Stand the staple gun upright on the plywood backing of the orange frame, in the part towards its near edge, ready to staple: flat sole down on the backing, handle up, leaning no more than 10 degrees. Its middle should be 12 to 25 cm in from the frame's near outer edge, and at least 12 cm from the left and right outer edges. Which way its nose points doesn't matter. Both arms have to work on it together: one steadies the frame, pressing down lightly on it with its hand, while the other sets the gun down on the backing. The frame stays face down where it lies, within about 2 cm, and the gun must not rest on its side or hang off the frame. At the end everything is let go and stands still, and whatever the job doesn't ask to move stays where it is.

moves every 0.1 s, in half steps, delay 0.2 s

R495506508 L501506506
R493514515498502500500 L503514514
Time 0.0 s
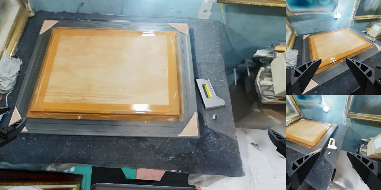C566 R602637286471558576594502534080e591606165 L401638298537558572590497456081e409640191

R488518521496504502500 L502516518500500500492
R486516521496506504500 L503516516500498500492e487478485
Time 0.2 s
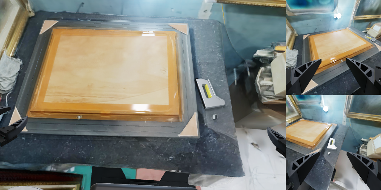C566 R601638287472559576594502533080e591606166 L402640299537559572590497456081e409640191

R486516521494508505500 L503516516500498500491e486472481
R488518521492510505500 L505524510496500502495
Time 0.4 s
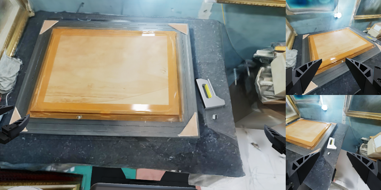C566 R600640290473560575595504531080e593607167 L402640302536557573590498457074e408639191

R486516521492512505500 L505520514496498502493
R486516521489514507500 L503518516498498500495
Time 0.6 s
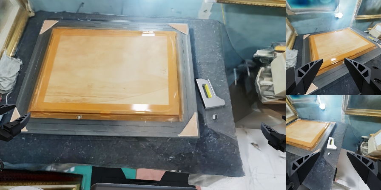C566 R600642292475562575596507526080e594608169 L402643302536559572590498457070e407637189

R486516521487514507500e524492520 L504516518498498500494e490492499
R486516521487516507500e526484520 L502516518e490490499
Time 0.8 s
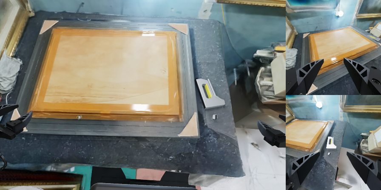C566 R599644293478564573597510520080e596609170 L402645304535559572591497458065e407637190

R487520517485516507495 L505518512496498502494
R487520517485516507495 L503518514498496502495
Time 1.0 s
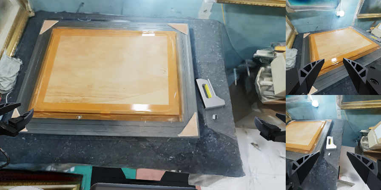C566 R598645296481567572598514513080e599608173 L402646306534560572591497459062e406637190

R486516521487516507500e530486529 L505516516500498502493
R484516521487516507500e533468531 L505516516498498500495
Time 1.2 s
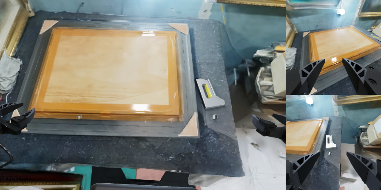C566 R597648297484571569598517505076e601608175 L402648307533561572592498460058e406637191

R488520519486516505500 L502516518498496500494e490494503
R488518519488516505500 L502516518498496502495e490492501
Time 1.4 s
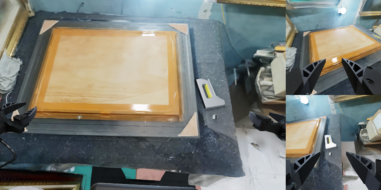C566 R596649299487573567598520498076e604607179 L403650309532561572592497461054e405637191

R486518519487516507500 L505520512498498502493
R486518521487516507500e534460545 L505518514498498500495
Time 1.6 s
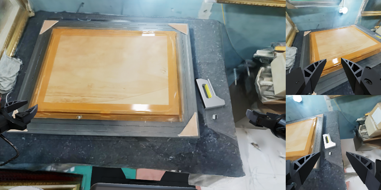C566 R595651301490576564597522490076e608605182 L403651311530562572593498463050e404637192

R488520519485516507500e534456549 L505518516498498500494
R490520517485516507500 L502516518498496502500
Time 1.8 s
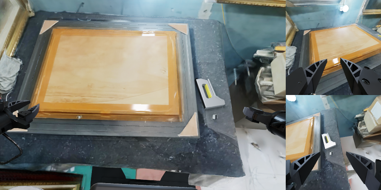C566 R594653304491578562595525483076e611602187 L403653312530562572593498464046e404637193

R492518519487518507495 L503516516498496502494e490494505
R492518519485518507495 L505516516500498500495e488490503
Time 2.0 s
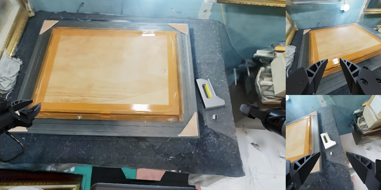C566 R593655305492581558593526475076e614599192 L403655314528563572594498465043e404637194

R490518519485516507500 L505520514498498500493
R490518521488516505500 L503520514496498500495
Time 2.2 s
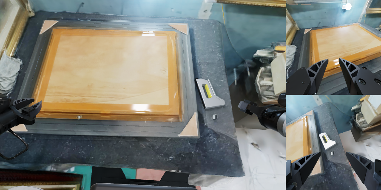C566 R592657307494584554591527467072e616598197 L404657316527563573594498466039e403637194

R490520519488518505500 L503516516498498502494
R490522517485518507500 L503516516498496502500
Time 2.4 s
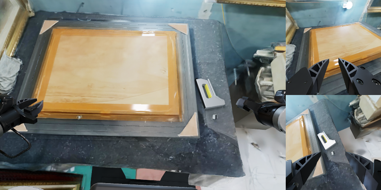C566 R591658309496586550588528460071e618597203 L404659317527564572594498467035e402637195

R490520517485518507500 L505518516498496500494
R490520519485518507500 L502516518500498500495e487492507
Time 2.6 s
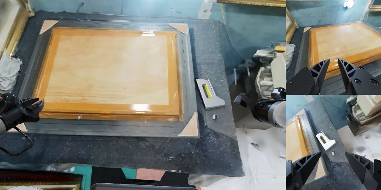C566 R590660310496588547585528455071e619596207 L404660318526565572595498468032e402638196

R490522517485516507500 L501518516498496502493e483488507
R492522517485518507500 L503522512496498502495
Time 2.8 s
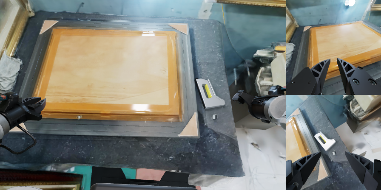C566 R589662313497591542580527446071e620596214 L404662321524565572595498470027e401638197

R492522517485518507500 L507520515498498500494
R490520517485518507500 L503516516498496500496
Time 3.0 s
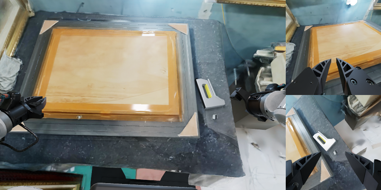C566 R588664314497593537575527439071e621595219 L405664322523566571596498471023e400637198

R490520517485518507495 L503516516498496502493e489496511
R492522517487518507495 L503516516500498502495e485490509
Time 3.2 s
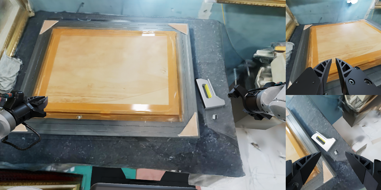C566 R587666316497594533570525433071e621594224 L405666323522567571596498472020e400638199

R492522517485518507500 L505520512498498502493
R493522515485518507500 L503522512
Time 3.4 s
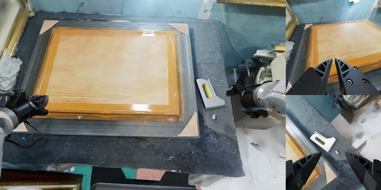C566 R586668318496596529564524427067e621594229 L405667325521567572596499473016e399638200

R492522517485518507500 L505518516498498500500
R493524515485518507500 L501518516498496500500
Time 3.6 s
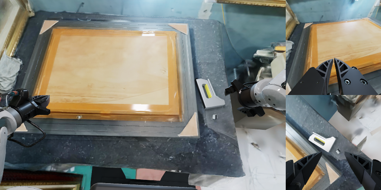C566 R585670320495597524559522422067e620594234 L406670326520568571597499474011e399638201

R492522517485518507500 L501518516e485490511
R493522515485518507500 L503518514498496502500e481486510
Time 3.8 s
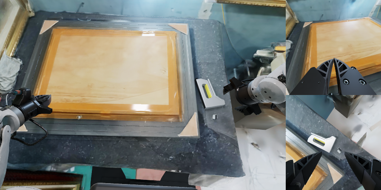C566 R584672322494598519553520417067e619594238 L406672328519568571597499475011e398638203

R493522515486518505500 L503522510
R493524513486518505500 L505520512498498500500
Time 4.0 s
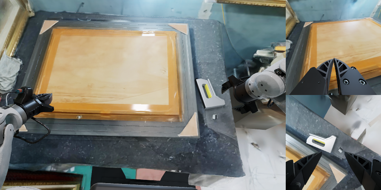C566 R583673323492598516548518414067e618594242 L406673329518568571597499477011e397638204

R488522517487520509500 L501520514498496500500
R488520517487520509500 L503518514e489494513
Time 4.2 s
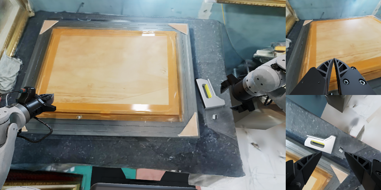C566 R583676324492599510541513409067e617597246 L406676331516569570597499478011e397638205

R491512511492512505500 L501510508e483484507
R491512511494508503500 L500512504498498502500
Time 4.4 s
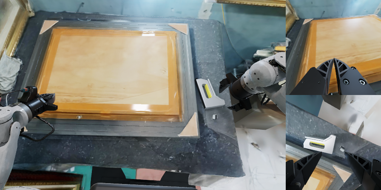C566 R582678326489599506533509406067e616602249 L406677332516569571598499479011e396637206

R495514510492512505500 L501516506
R493516509492512505500 L503514508e487490509
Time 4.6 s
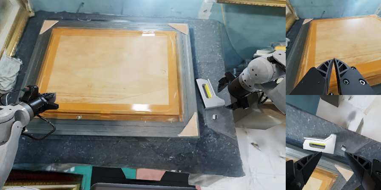C566 R581679327488599504531508405067e614604251 L406678333515570570598500480011e395637207

R493514509494508503500 L501512508e483484509
R493512507496506504500 L500516504498500502500
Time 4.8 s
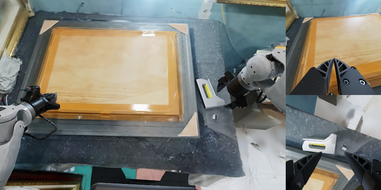C566 R581681328486599502526505404067e613606253 L406680334515569570598499480011e394636208

R494512505496508504500 L502514502
R496512504494506501500 L501508506498498500500
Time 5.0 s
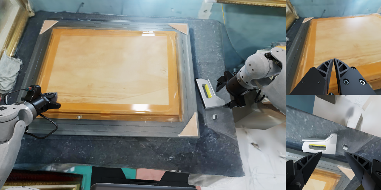C566 R580682329485599501525504403067e612608254 L406681334514570570598500480011e393635208

R496512504496504502500 L499508506e485486507
R496510504 L502508504e481480506
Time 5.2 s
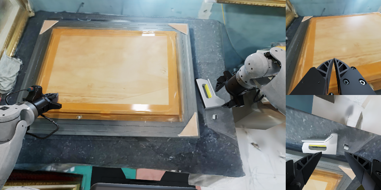C566 R579683330485599499522503403067e611609255 L406682334514571569598500481011e393635209

R496510504498504502500e492522503 L498512500
R496510506e490524505 L500510500
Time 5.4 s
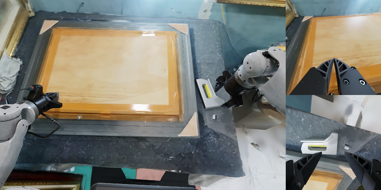C566 R579684330484599499521502402067e611610256 L407683335514570570598500481011e392634210

R496508504 L500508502
R498506502498502502500 L500506504
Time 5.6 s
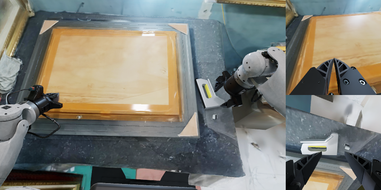C566 R579685330484599498520502402067e610611256 L407684335514571569598500481011e391633210

R498506502 L500504502e486482505
R498506500 L500502502e484478505
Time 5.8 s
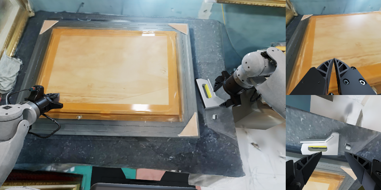C566 R579685331483599498520502402067e610612256 L407684335514571569598499481011e391633210

R498506500 L500508498
R498508500e494518501 L500508498
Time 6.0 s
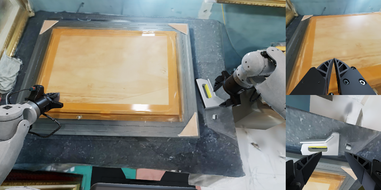C566 R578685331483599498519501402067e609613257 L407684336514570570598500481011e389631211

R498508500e492520501 L500506500
R494506499 L498506500
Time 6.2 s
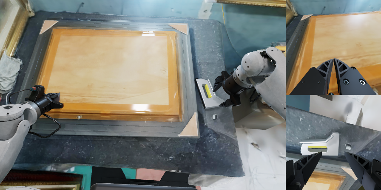C566 R579686331483599498519501402067e609614257 L407685336514571569598500481011e389631211

R498506500498502500500 L498504502e490486505
R498508500 L500504502e488484505
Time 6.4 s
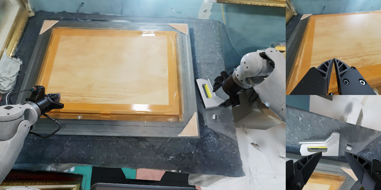C566 R578687331483599498519501402067e609615257 L407686336514571569598499481011e389630211

R498508500 L500508498
R498508500 L500508498
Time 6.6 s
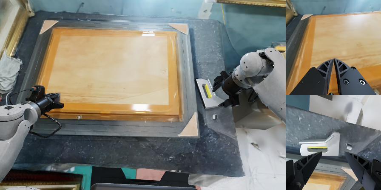C566 R578687331483599498519501402067e608615257 L407686336514570570598499481011e388630211

R498508500 L498506500
R498508500 L498504500
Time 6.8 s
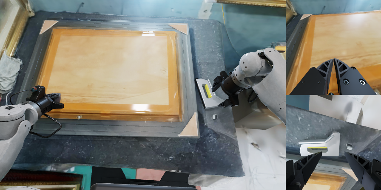C566 R578687331483599497518501402067e608616257 L407686336514571569598500481011e387629212

R500506498e496514498 L500502502
Re496512498
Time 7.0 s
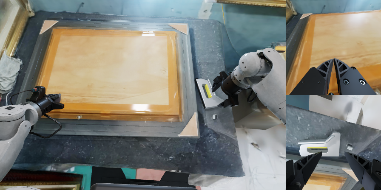C566 R578688332483599497518501402067e608616257 L407687336514571569598499481011e387629212

hold
hold
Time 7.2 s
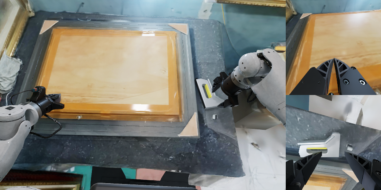C566 R578688331483599497518500402067e608617257 L407687336514571569598499481011e387629212

hold
hold
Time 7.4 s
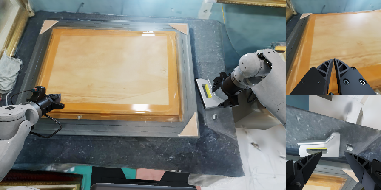C566 R578689331483599497518500402067e607617257 L407687336514571569598500481011e387629212

hold
R498506500 L500502500
R496514498 L500504500
R496520498 L500504500
R498522498 L500504500
R498522498 L500506500
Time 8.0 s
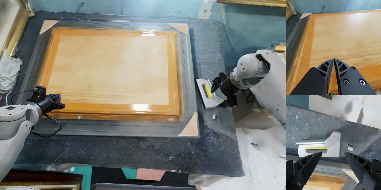C566 R577690331483599497518501402067e607618257 L407688336514571569598500481011e387629212

R496522498 L500506500
R496524498 L500504498
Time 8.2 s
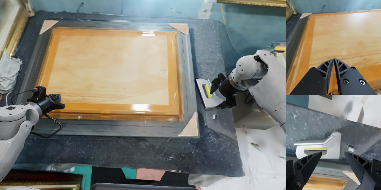C566 R577692331483599497518501402067e607618257 L407688336514571569598500481011e387629212

R496526498 L500504500
R496526498 L500506498
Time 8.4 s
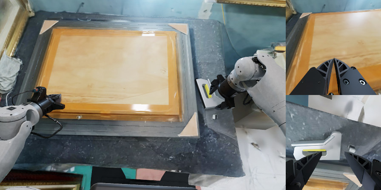C566 R576694331483599497518501402067e606619257 L407688336513571569598500481011e387629212

R496524498 L502506498e494492503
R496522498e492520497 L502506498e494492503
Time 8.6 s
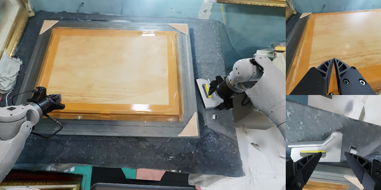C566 R576697331483599497518501402067e606620257 L406689336513571569598500481011e387629212

R498520496e490520497 L500508498
R496514498 L500508498
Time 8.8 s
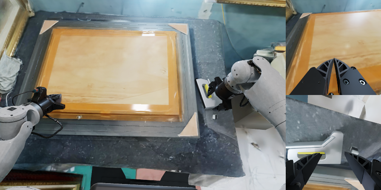C566 R576699331484599497519500402067e605622257 L407689336513570570598500481011e387628212

R498510500 L500506500
R498506500500500500460
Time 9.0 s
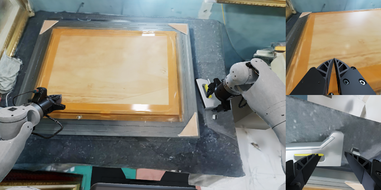C566 R576701331483599497518500402067e605623257 L407690336513571569598500481011e387628213

R500502500500500500460
R502502500500500500460
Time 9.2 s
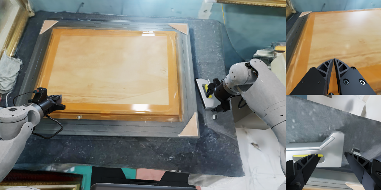C566 R575701331483599497518500402053e604623257 L406690336513571569598500481011e387628213

R502502500500500500460
R500502500500500500460
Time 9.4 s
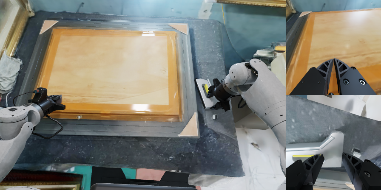C566 R575701331483598497519500402043e604623257 L407690336513571569598500481011e387628213

R500502500500500500460
R502496500 L500502500
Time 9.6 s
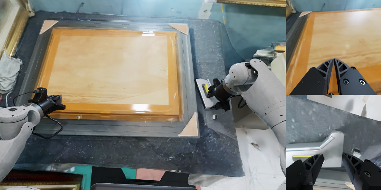C566 R575701331483598497519500402043e604623257 L407690336514571569598500481011e387628213

R502492500 L500502500
R502486500 L500504500
R504480500
R502476504 L500504498
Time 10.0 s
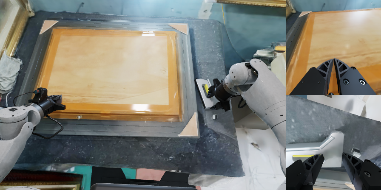C566 R576701330483599496519499402043e605623257 L407691336514571569598500481011e387628213

R501478506 L500504498
R499480508 L500504498
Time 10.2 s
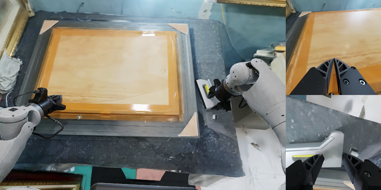C566 R576700330483599496519499402043e605623257 L407691336514571570598500481011e387628213

R501480506 L500506498
R499480506 L500506498
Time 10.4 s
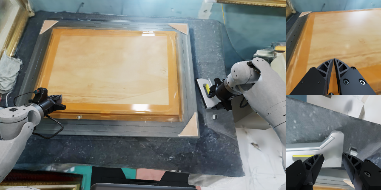C566 R576698330483599496519499402043e605622257 L407691336514570570598500481011e387628213

R501482506 L500506498
R499482506 L500506496
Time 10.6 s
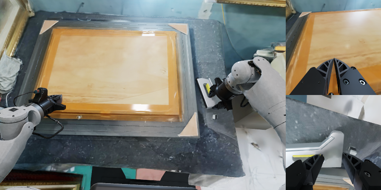C566 R576697330483599496519499402043e605622257 L407691336514570570598500481011e387628213

R499482506 L500506496
R499484506 L500506496
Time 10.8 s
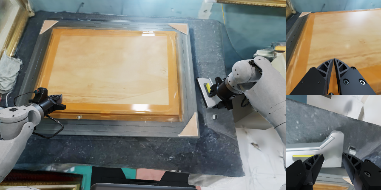C566 R576697330483599496519499402043e606622257 L407691337514570570598500481011e387628213

R499486506 L500506496
R499486506 L500506496
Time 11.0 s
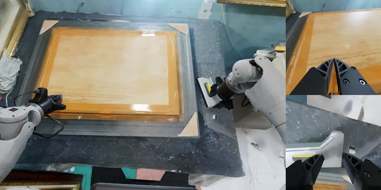C566 R576696330483599496519499402043e606622257 L407691337514570570598500481011e387628213

R499484506 L500506496
R499484506 L500506496
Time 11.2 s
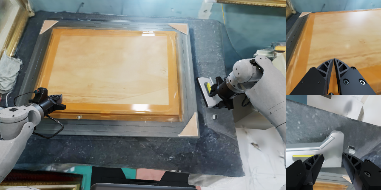C566 R576695330483599496519499402043e606621257 L407691337514570570598500481011e387628213

R501486506 L500506496
R499486506 L500506496
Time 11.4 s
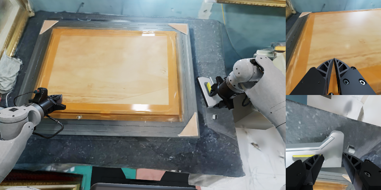C566 R576695330483599496519499402043e606621257 L407691337514570570598500481011e387628213

R499484506 L500506496
R499484506 L500506496
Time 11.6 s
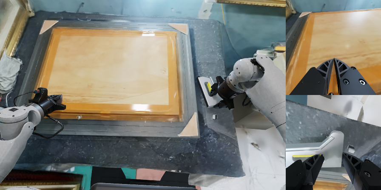C566 R576695330483599496519499402043e606621257 L407691337514570570598500481011e387628213

R501484506 L500506496
R499486506 L500506496
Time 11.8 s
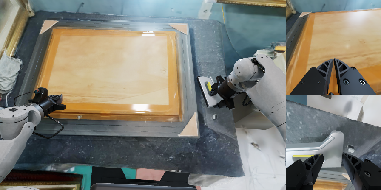C566 R576694330483599496519499402043e606621257 L407691337514570570598500481011e387628213

R499486506 L500506496
R499488506 L500506496
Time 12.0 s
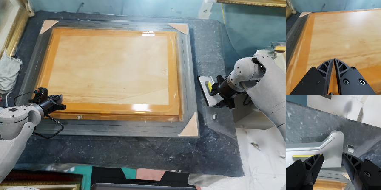C566 R577693330483599496519499402043e606621257 L407691337514570570598500481011e387628213

R499490506 L500506496
R499490506 L500506496
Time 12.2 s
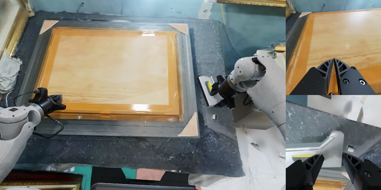C566 R577693330483599496519499402043e606621257 L407691337514570570598500481011e387628213

R499490506 L500506496
R500492504 L500506496
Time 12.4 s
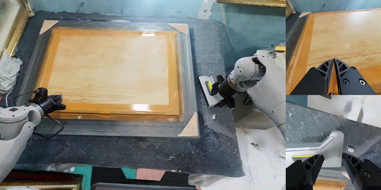C566 R577693330483599496519499402043e606621257 L407691337514570570598500481011e387628213

L500506496
L500506496
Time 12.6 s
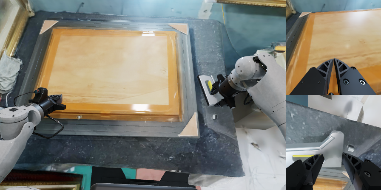C566 R577692331483598497519500402043e606620257 L407691337514570570598500481011e387628213

L500506496
L500506496
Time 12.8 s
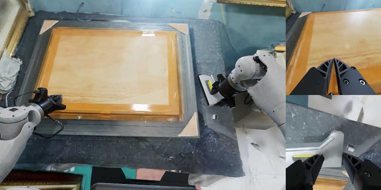C566 R577692331483598497519500402043e606620257 L407691337514570570598500481011e387628213

L500506496
L500506496
L500506496
L500506496
R494492499 L500506496
R488482501502498498490 L500508496
R482478504506494497490 L500508496
R481480506508492495490 L500508496
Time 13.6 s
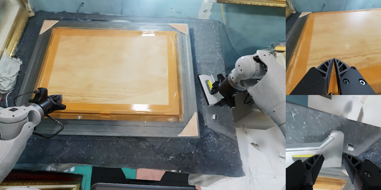C566 R575690331483599497519500402043e606620257 L407691337514570570598500481011e387628213

R480484504513490493490 L500508496
R478486504515486491490 L500508496
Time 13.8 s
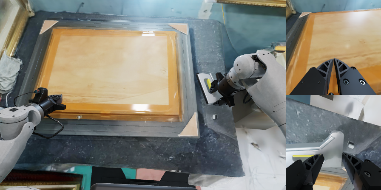C566 R573688331485599500522503402043e607619256 L407691337514570570598500481011e387628213

R476488502517484489490 L500508496
R476490504519482488490 L500508496
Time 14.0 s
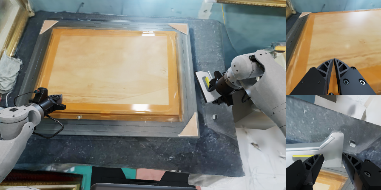C566 R571686332488599505526508404043e608619256 L407691337514570570598500481011e387628213

R476492502519482488490 L501508494
R474494502519482488490 L501508494
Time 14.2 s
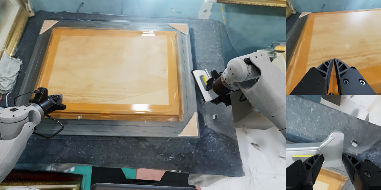C566 R570685333491599510531512406043e608618255 L407691337514570570598500481011e387628213

R474494502519482486490e510480495 L499508494
R472494502519482488490e510478497 L499508494
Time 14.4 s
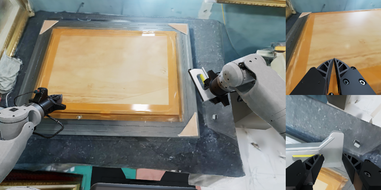C566 R567683334496598518539518410043e609617254 L407691337514570570598500481011e387628213

R476492504521480486490 L501508494
R476494504521480486490 L501508494
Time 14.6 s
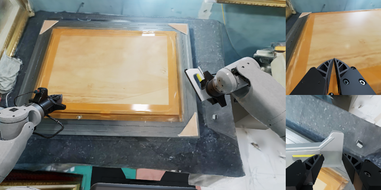C566 R564682334499597525545523414043e610616253 L407691337514570570598500481011e387628213

R472494504519482488490 L499508494
R472496504519482488490 L499508494
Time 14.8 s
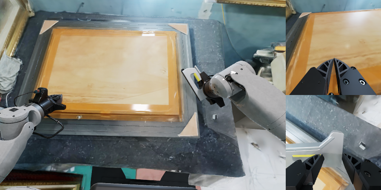C566 R562681335502594533553527419043e611615253 L407691337514570570598500481011e387628213

R470496503519480488490 L501508494
R470496501519480488490 L501508494
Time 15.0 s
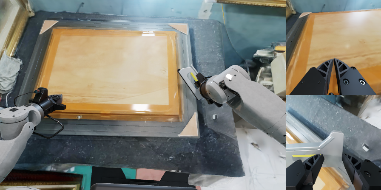C566 R559680336505592540559530425043e611615253 L407691337514570570598500481011e387628213

R470496503521482488490e502492502 L499508494
R470498501521482488490e502492504 L499508494
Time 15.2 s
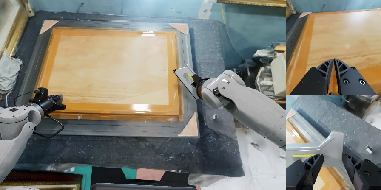C566 R556679336506588547565532431043e611615253 L407691337514570570598500481011e387628213

R472496504519482488490 L501508494
R472496504519482488490 L501508494
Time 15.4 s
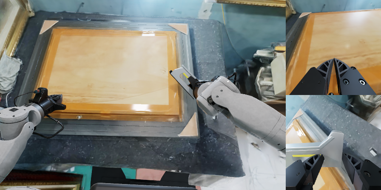C566 R554679337507584554571534438043e611615253 L407691337514570570598500481011e387628213

R467494505521480488490 L499508494
R466498503521480488490 L499508494
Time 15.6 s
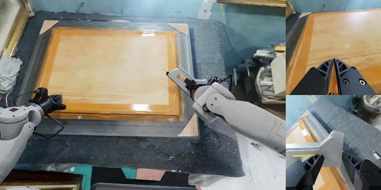C566 R552678337508580560576534445043e611615253 L407691337514570570598500481011e387628213

R466500501519482488490 L501508494
R466500501519482490490 L501508494
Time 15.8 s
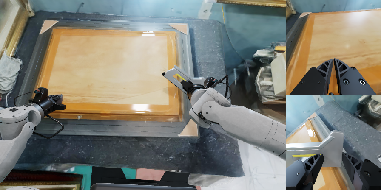C566 R549677338507574567581534453043e610615253 L407691337514570570598500481011e387628213

R466500503519480490490 L499508494
R466502501519480488490 L499508494
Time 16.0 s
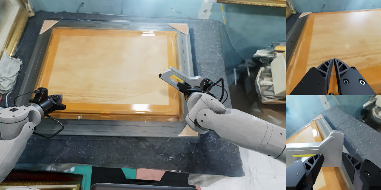C566 R546676339506569572585534460043e610616254 L407691337514570570598500481011e387628213

R466502501519480488490 L501508494
R464502501519480488490 L501508494
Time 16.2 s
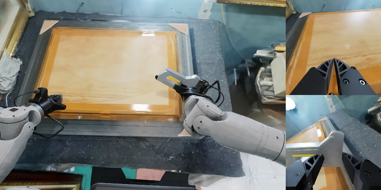C566 R543676340505563578589532469043e609617254 L407691337514570570598500481011e387628213

R466500501519482488490 L499508494
R466502501519482488490 L499508494
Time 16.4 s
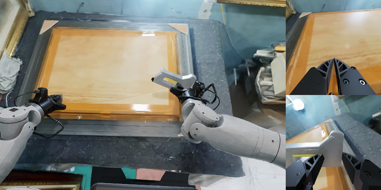C566 R540676340502557582593530477043e608618254 L407691337514570570598500481011e387628213

R468502503519482488490 L501508494
R468504503519480488490 L501508494
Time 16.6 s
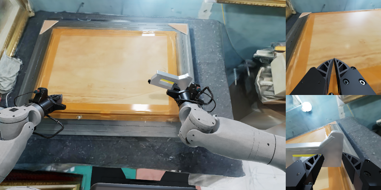C566 R538675340500552585595527483043e608619255 L407691337514570570598500481011e387628213

R466504501519480488490 L499508494
R468504501519482488490 L499508494
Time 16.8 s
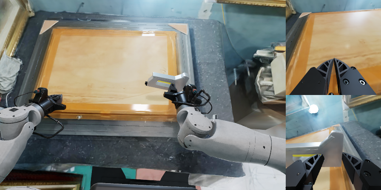C566 R534675341495544590597523494043e607621255 L407691337514570570598500481011e387628213

R468504501521482490490 L501508494
R468506501519482490490 L501508494
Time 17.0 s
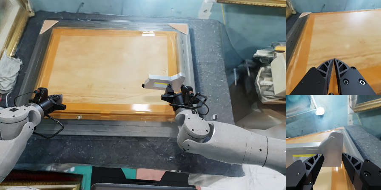C566 R531675342492538592598518501043e606622256 L407691337514570570598500481011e387628213

R468508501517482487490 L499508494
R468506503519482488490 L499508494
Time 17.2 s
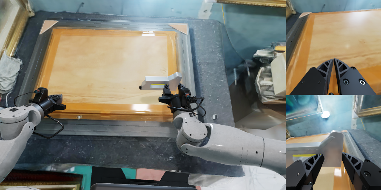C566 R528675342487532594599514509043e605623256 L407691337514570570598500481011e387628213

R468508501517484489490 L501508494
R470510499513486491490 L501508494
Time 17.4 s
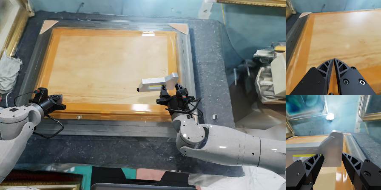C566 R525674343483525595598508516043e604624257 L407691337514570570598500481011e387628213

R478506498508492495490 L499508494
R482508500506494497490 L499508494
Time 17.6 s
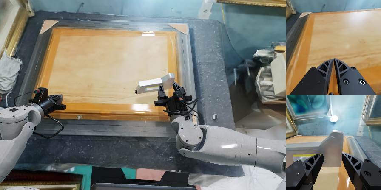C566 R523675343479522595598504521043e603625258 L407691337514570570598500481011e387628213

R478508500506494499490 L501508494
R478508498504494498490 L501508494
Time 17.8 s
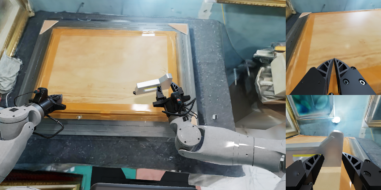C566 R521676344478520596598502522043e602626259 L407691337514570570598500481011e387628213

R480510498 L499508494
R482512500 L499508494
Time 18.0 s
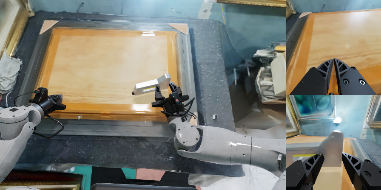C566 R520676344477518595597501524043e601626259 L407691337514570570598500481011e387628213

R482512498502498500490 L501508494
R484508499 L501508494
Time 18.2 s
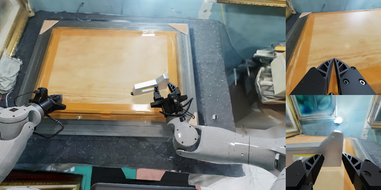C566 R518677344476518595597500524043e600627260 L407691337514570570598500481011e387628213

R488510497 L499508494
R490510497 L499508494
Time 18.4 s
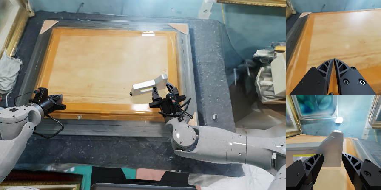C566 R517678344476518595597500524043e599628261 L407691337514570570598500481011e387628213

R492512497 L501508494
R492510497 L501508494
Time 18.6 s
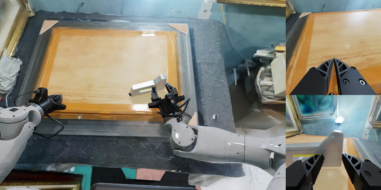C566 R517679344476518595597500524043e599629261 L407691337514570570598500481011e387628213

R492508497 L499508494
R492508497 L499508494
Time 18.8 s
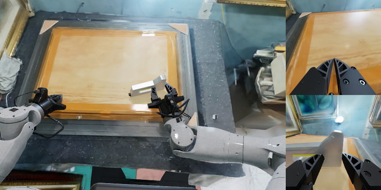C566 R516680344476518595597500524043e598629261 L407691337514570570598500481011e387628213

R494506497 L501508494
R494506496 L501508494
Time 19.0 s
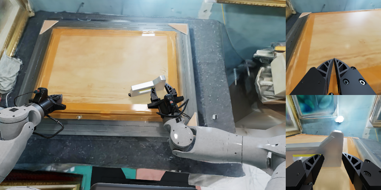C566 R516681344476518595597500524043e598630261 L407691337514570570598500481011e387628213

R494506497 L499508494
R494506497 L499508494
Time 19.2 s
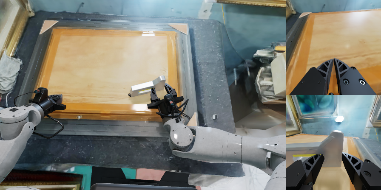C566 R516681344476518595597500524043e597630261 L407691337514570570598500481011e387628213

R494506496 L501508494
R492506495 L501508494
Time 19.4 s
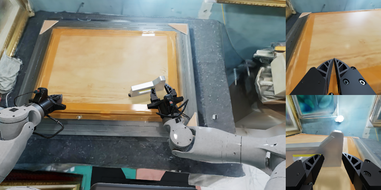C566 R516682345476518596597500524043e597630261 L407691337514570570598500481011e387628213

R492508495 L499508494
R494506497 L499508494
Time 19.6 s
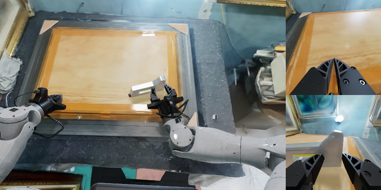C566 R516682344476518595597500524043e597630261 L407691337514570570598500481011e387628213

R494508497 L501508494
R494506497 L501508494
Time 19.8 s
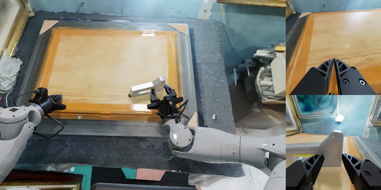C566 R516683344476518596597500524043e597630261 L407691337514570570598500481011e387628213

R492506495 L499508494
R492506495 L499508494
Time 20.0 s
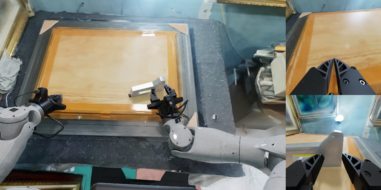C566 R516683345476518596597500524043e596631261 L407691337514570570598500481011e387628213

R492504495 L501508494
R494502496 L501508494
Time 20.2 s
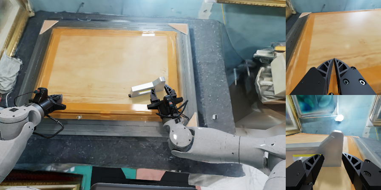C566 R516684344476518596597500524043e596631261 L407691337514570570598500481011e387628213

R494502496 L499508494
R494502496 L499508494
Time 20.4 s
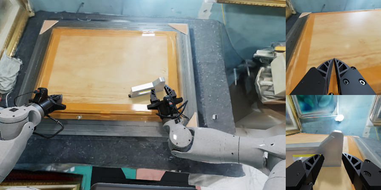C566 R516684344476518596597500524043e596631261 L407691337514570570598500481011e387628213

R494502497 L501508494
R494500497 L501508494
L499508494
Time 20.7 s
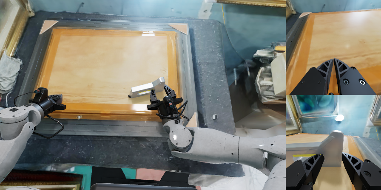C566 R516684344476518595597500524043e596631261 L407691337514570570598500481011e387628213

L499508494
L501508494
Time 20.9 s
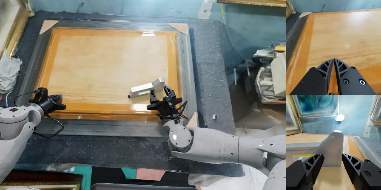C566 R515684344476518595597500525043e596631261 L407691337514570570598500481011e387628213

L501508494
L499508494
L499508494
L501508494
R502500500500498498523 L501508494
R500500500500498498523 L499508494
R502502502500500500519 L499508494
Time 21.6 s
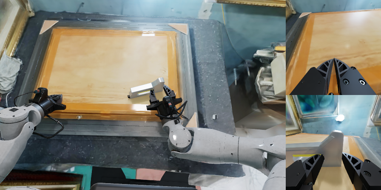C566 R515684344475517595597500525045e596631261 L407691337514570570598500481011e387628213

R504506500 L501508494
R504506500 L501508494
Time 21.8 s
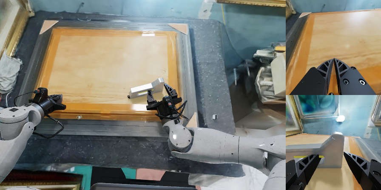C566 R515683344475517595597500526064e596631262 L407691337514570570598500481011e387628213

R502504498 L499508494
R502504498 L499508494
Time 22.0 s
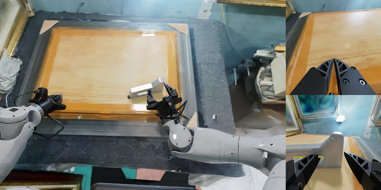C566 R515684344475517595597500525064e596631261 L407691337514570570598500481011e387628213

R502502498 L501508494
R502500496 L501508494
R503498486 L499508494
R504496478 L499508494
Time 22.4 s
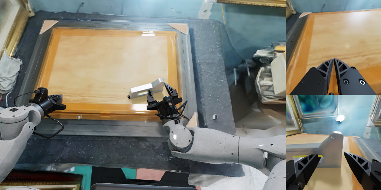C566 R515684344475517595597500525064e596631261 L407691337514570570598500481011e387628213

R506496474 L501508494
R508496473 L501508494
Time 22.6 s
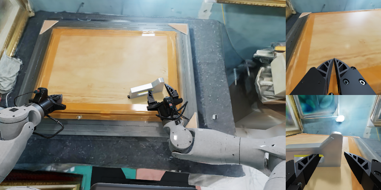C566 R516683342475517595597500525064e597631260 L407691337514570570598500481011e387628213

R508496473 L499502494
R506496472 L499498494
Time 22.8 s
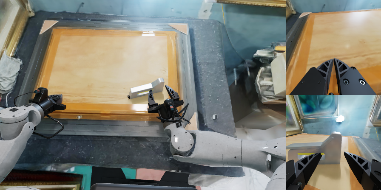C566 R516683339475517595597500525064e598630259 L407691337514570570598500481011e387628213

R504496482 L500498496
R503494484 L500488498
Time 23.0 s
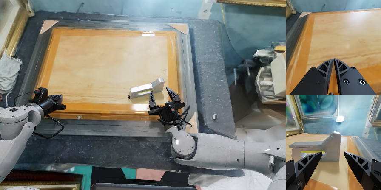C566 R517682337475517595597500525064e599630258 L407691336514570570598500481011e387628213

R505490484 L500480498
R503492484 L502476502
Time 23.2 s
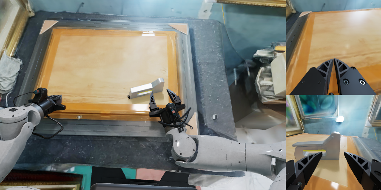C566 R517681336475517595597500525064e600630257 L406691335513571569598500481011e387628212

R503488484 L502474502
R504482480 L500470500
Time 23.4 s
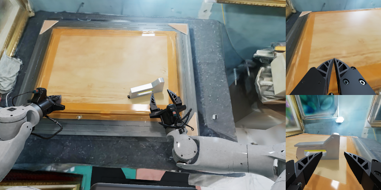C566 R518681334475517595597500525064e601629257 L407689335514571569598499481011e387628212

R503486486 L500476502
R503482492 L500476500
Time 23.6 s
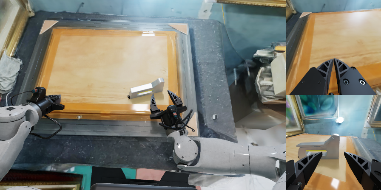C566 R518679332475517595597500525064e602628256 L406687335513571569598500481011e386627212

R503476492 L500472498
R503470494 L500466498
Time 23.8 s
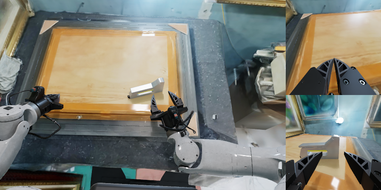C566 R518678331475518595597500526064e603628255 L406685335513571569598500481011e386627211

R502470498 L502466498e490480495
R502480502 L502476502e490482499
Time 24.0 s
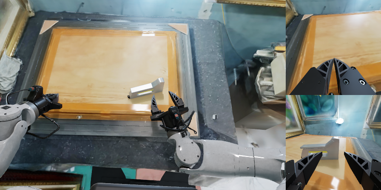C566 R518675330475518595597500526064e604627255 L406682334513571569598500481011e386626210

R502490502 L500490502
R502496502 L502494502
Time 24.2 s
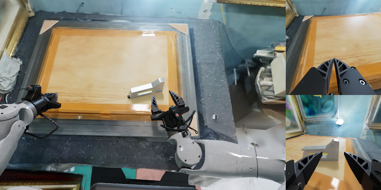C566 R519673330475518595597500526064e604626255 L406680334514571569598499481011e386625210

R500496502 L502492504
R500496502 L502492504
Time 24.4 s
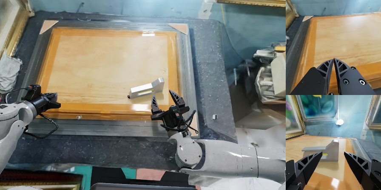C566 R519673330475518595597500526064e605626255 L406680334514571569598499481011e385624210

R500496502 L502492504
R500496502 L502494504
L500496502
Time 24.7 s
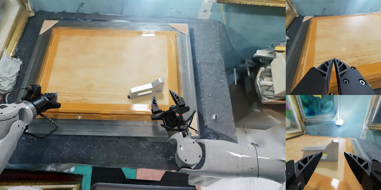C566 R519673330475517595597500525064e605626255 L406680334514571569598500481011e385624210

hold
hold
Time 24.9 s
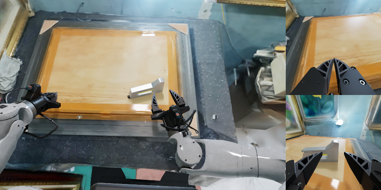C566 R519673330475517595597500525064e605626255 L406680334513571569598500481011e385624210

hold
hold
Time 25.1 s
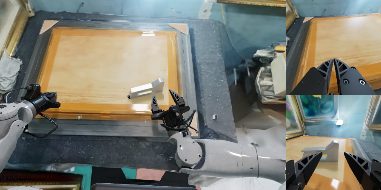C566 R519673330475517595597500525064e605626255 L406679334513571569598500481011e385624210

hold
hold
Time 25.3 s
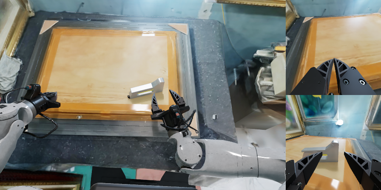C566 R519673330475517595597500525064e605626255 L406679334514571569598500481011e385624210

hold
hold
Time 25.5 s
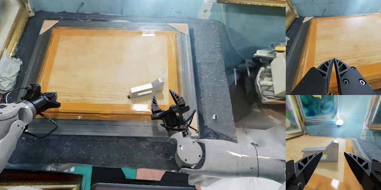C566 R519673330475517595597500525064e605626255 L406679334514571569598500481011e385624210

hold
hold
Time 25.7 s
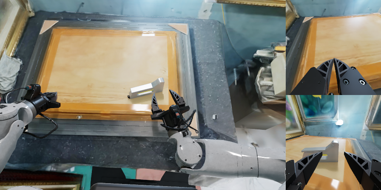C566 R519673331475517595597500525064e605626255 L406679334514571569598500481011e385624210

hold
hold
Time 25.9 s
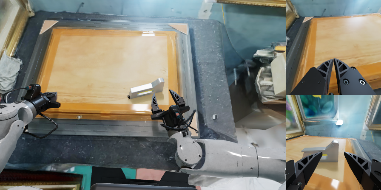C566 R519673331475517595597500525064e605626255 L406679334514571569598500481011e385624210

hold
hold
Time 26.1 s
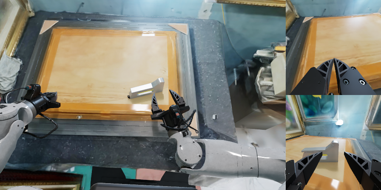C566 R519673331475517595597500525064e605626255 L406679334514571569598500481011e385624210

done
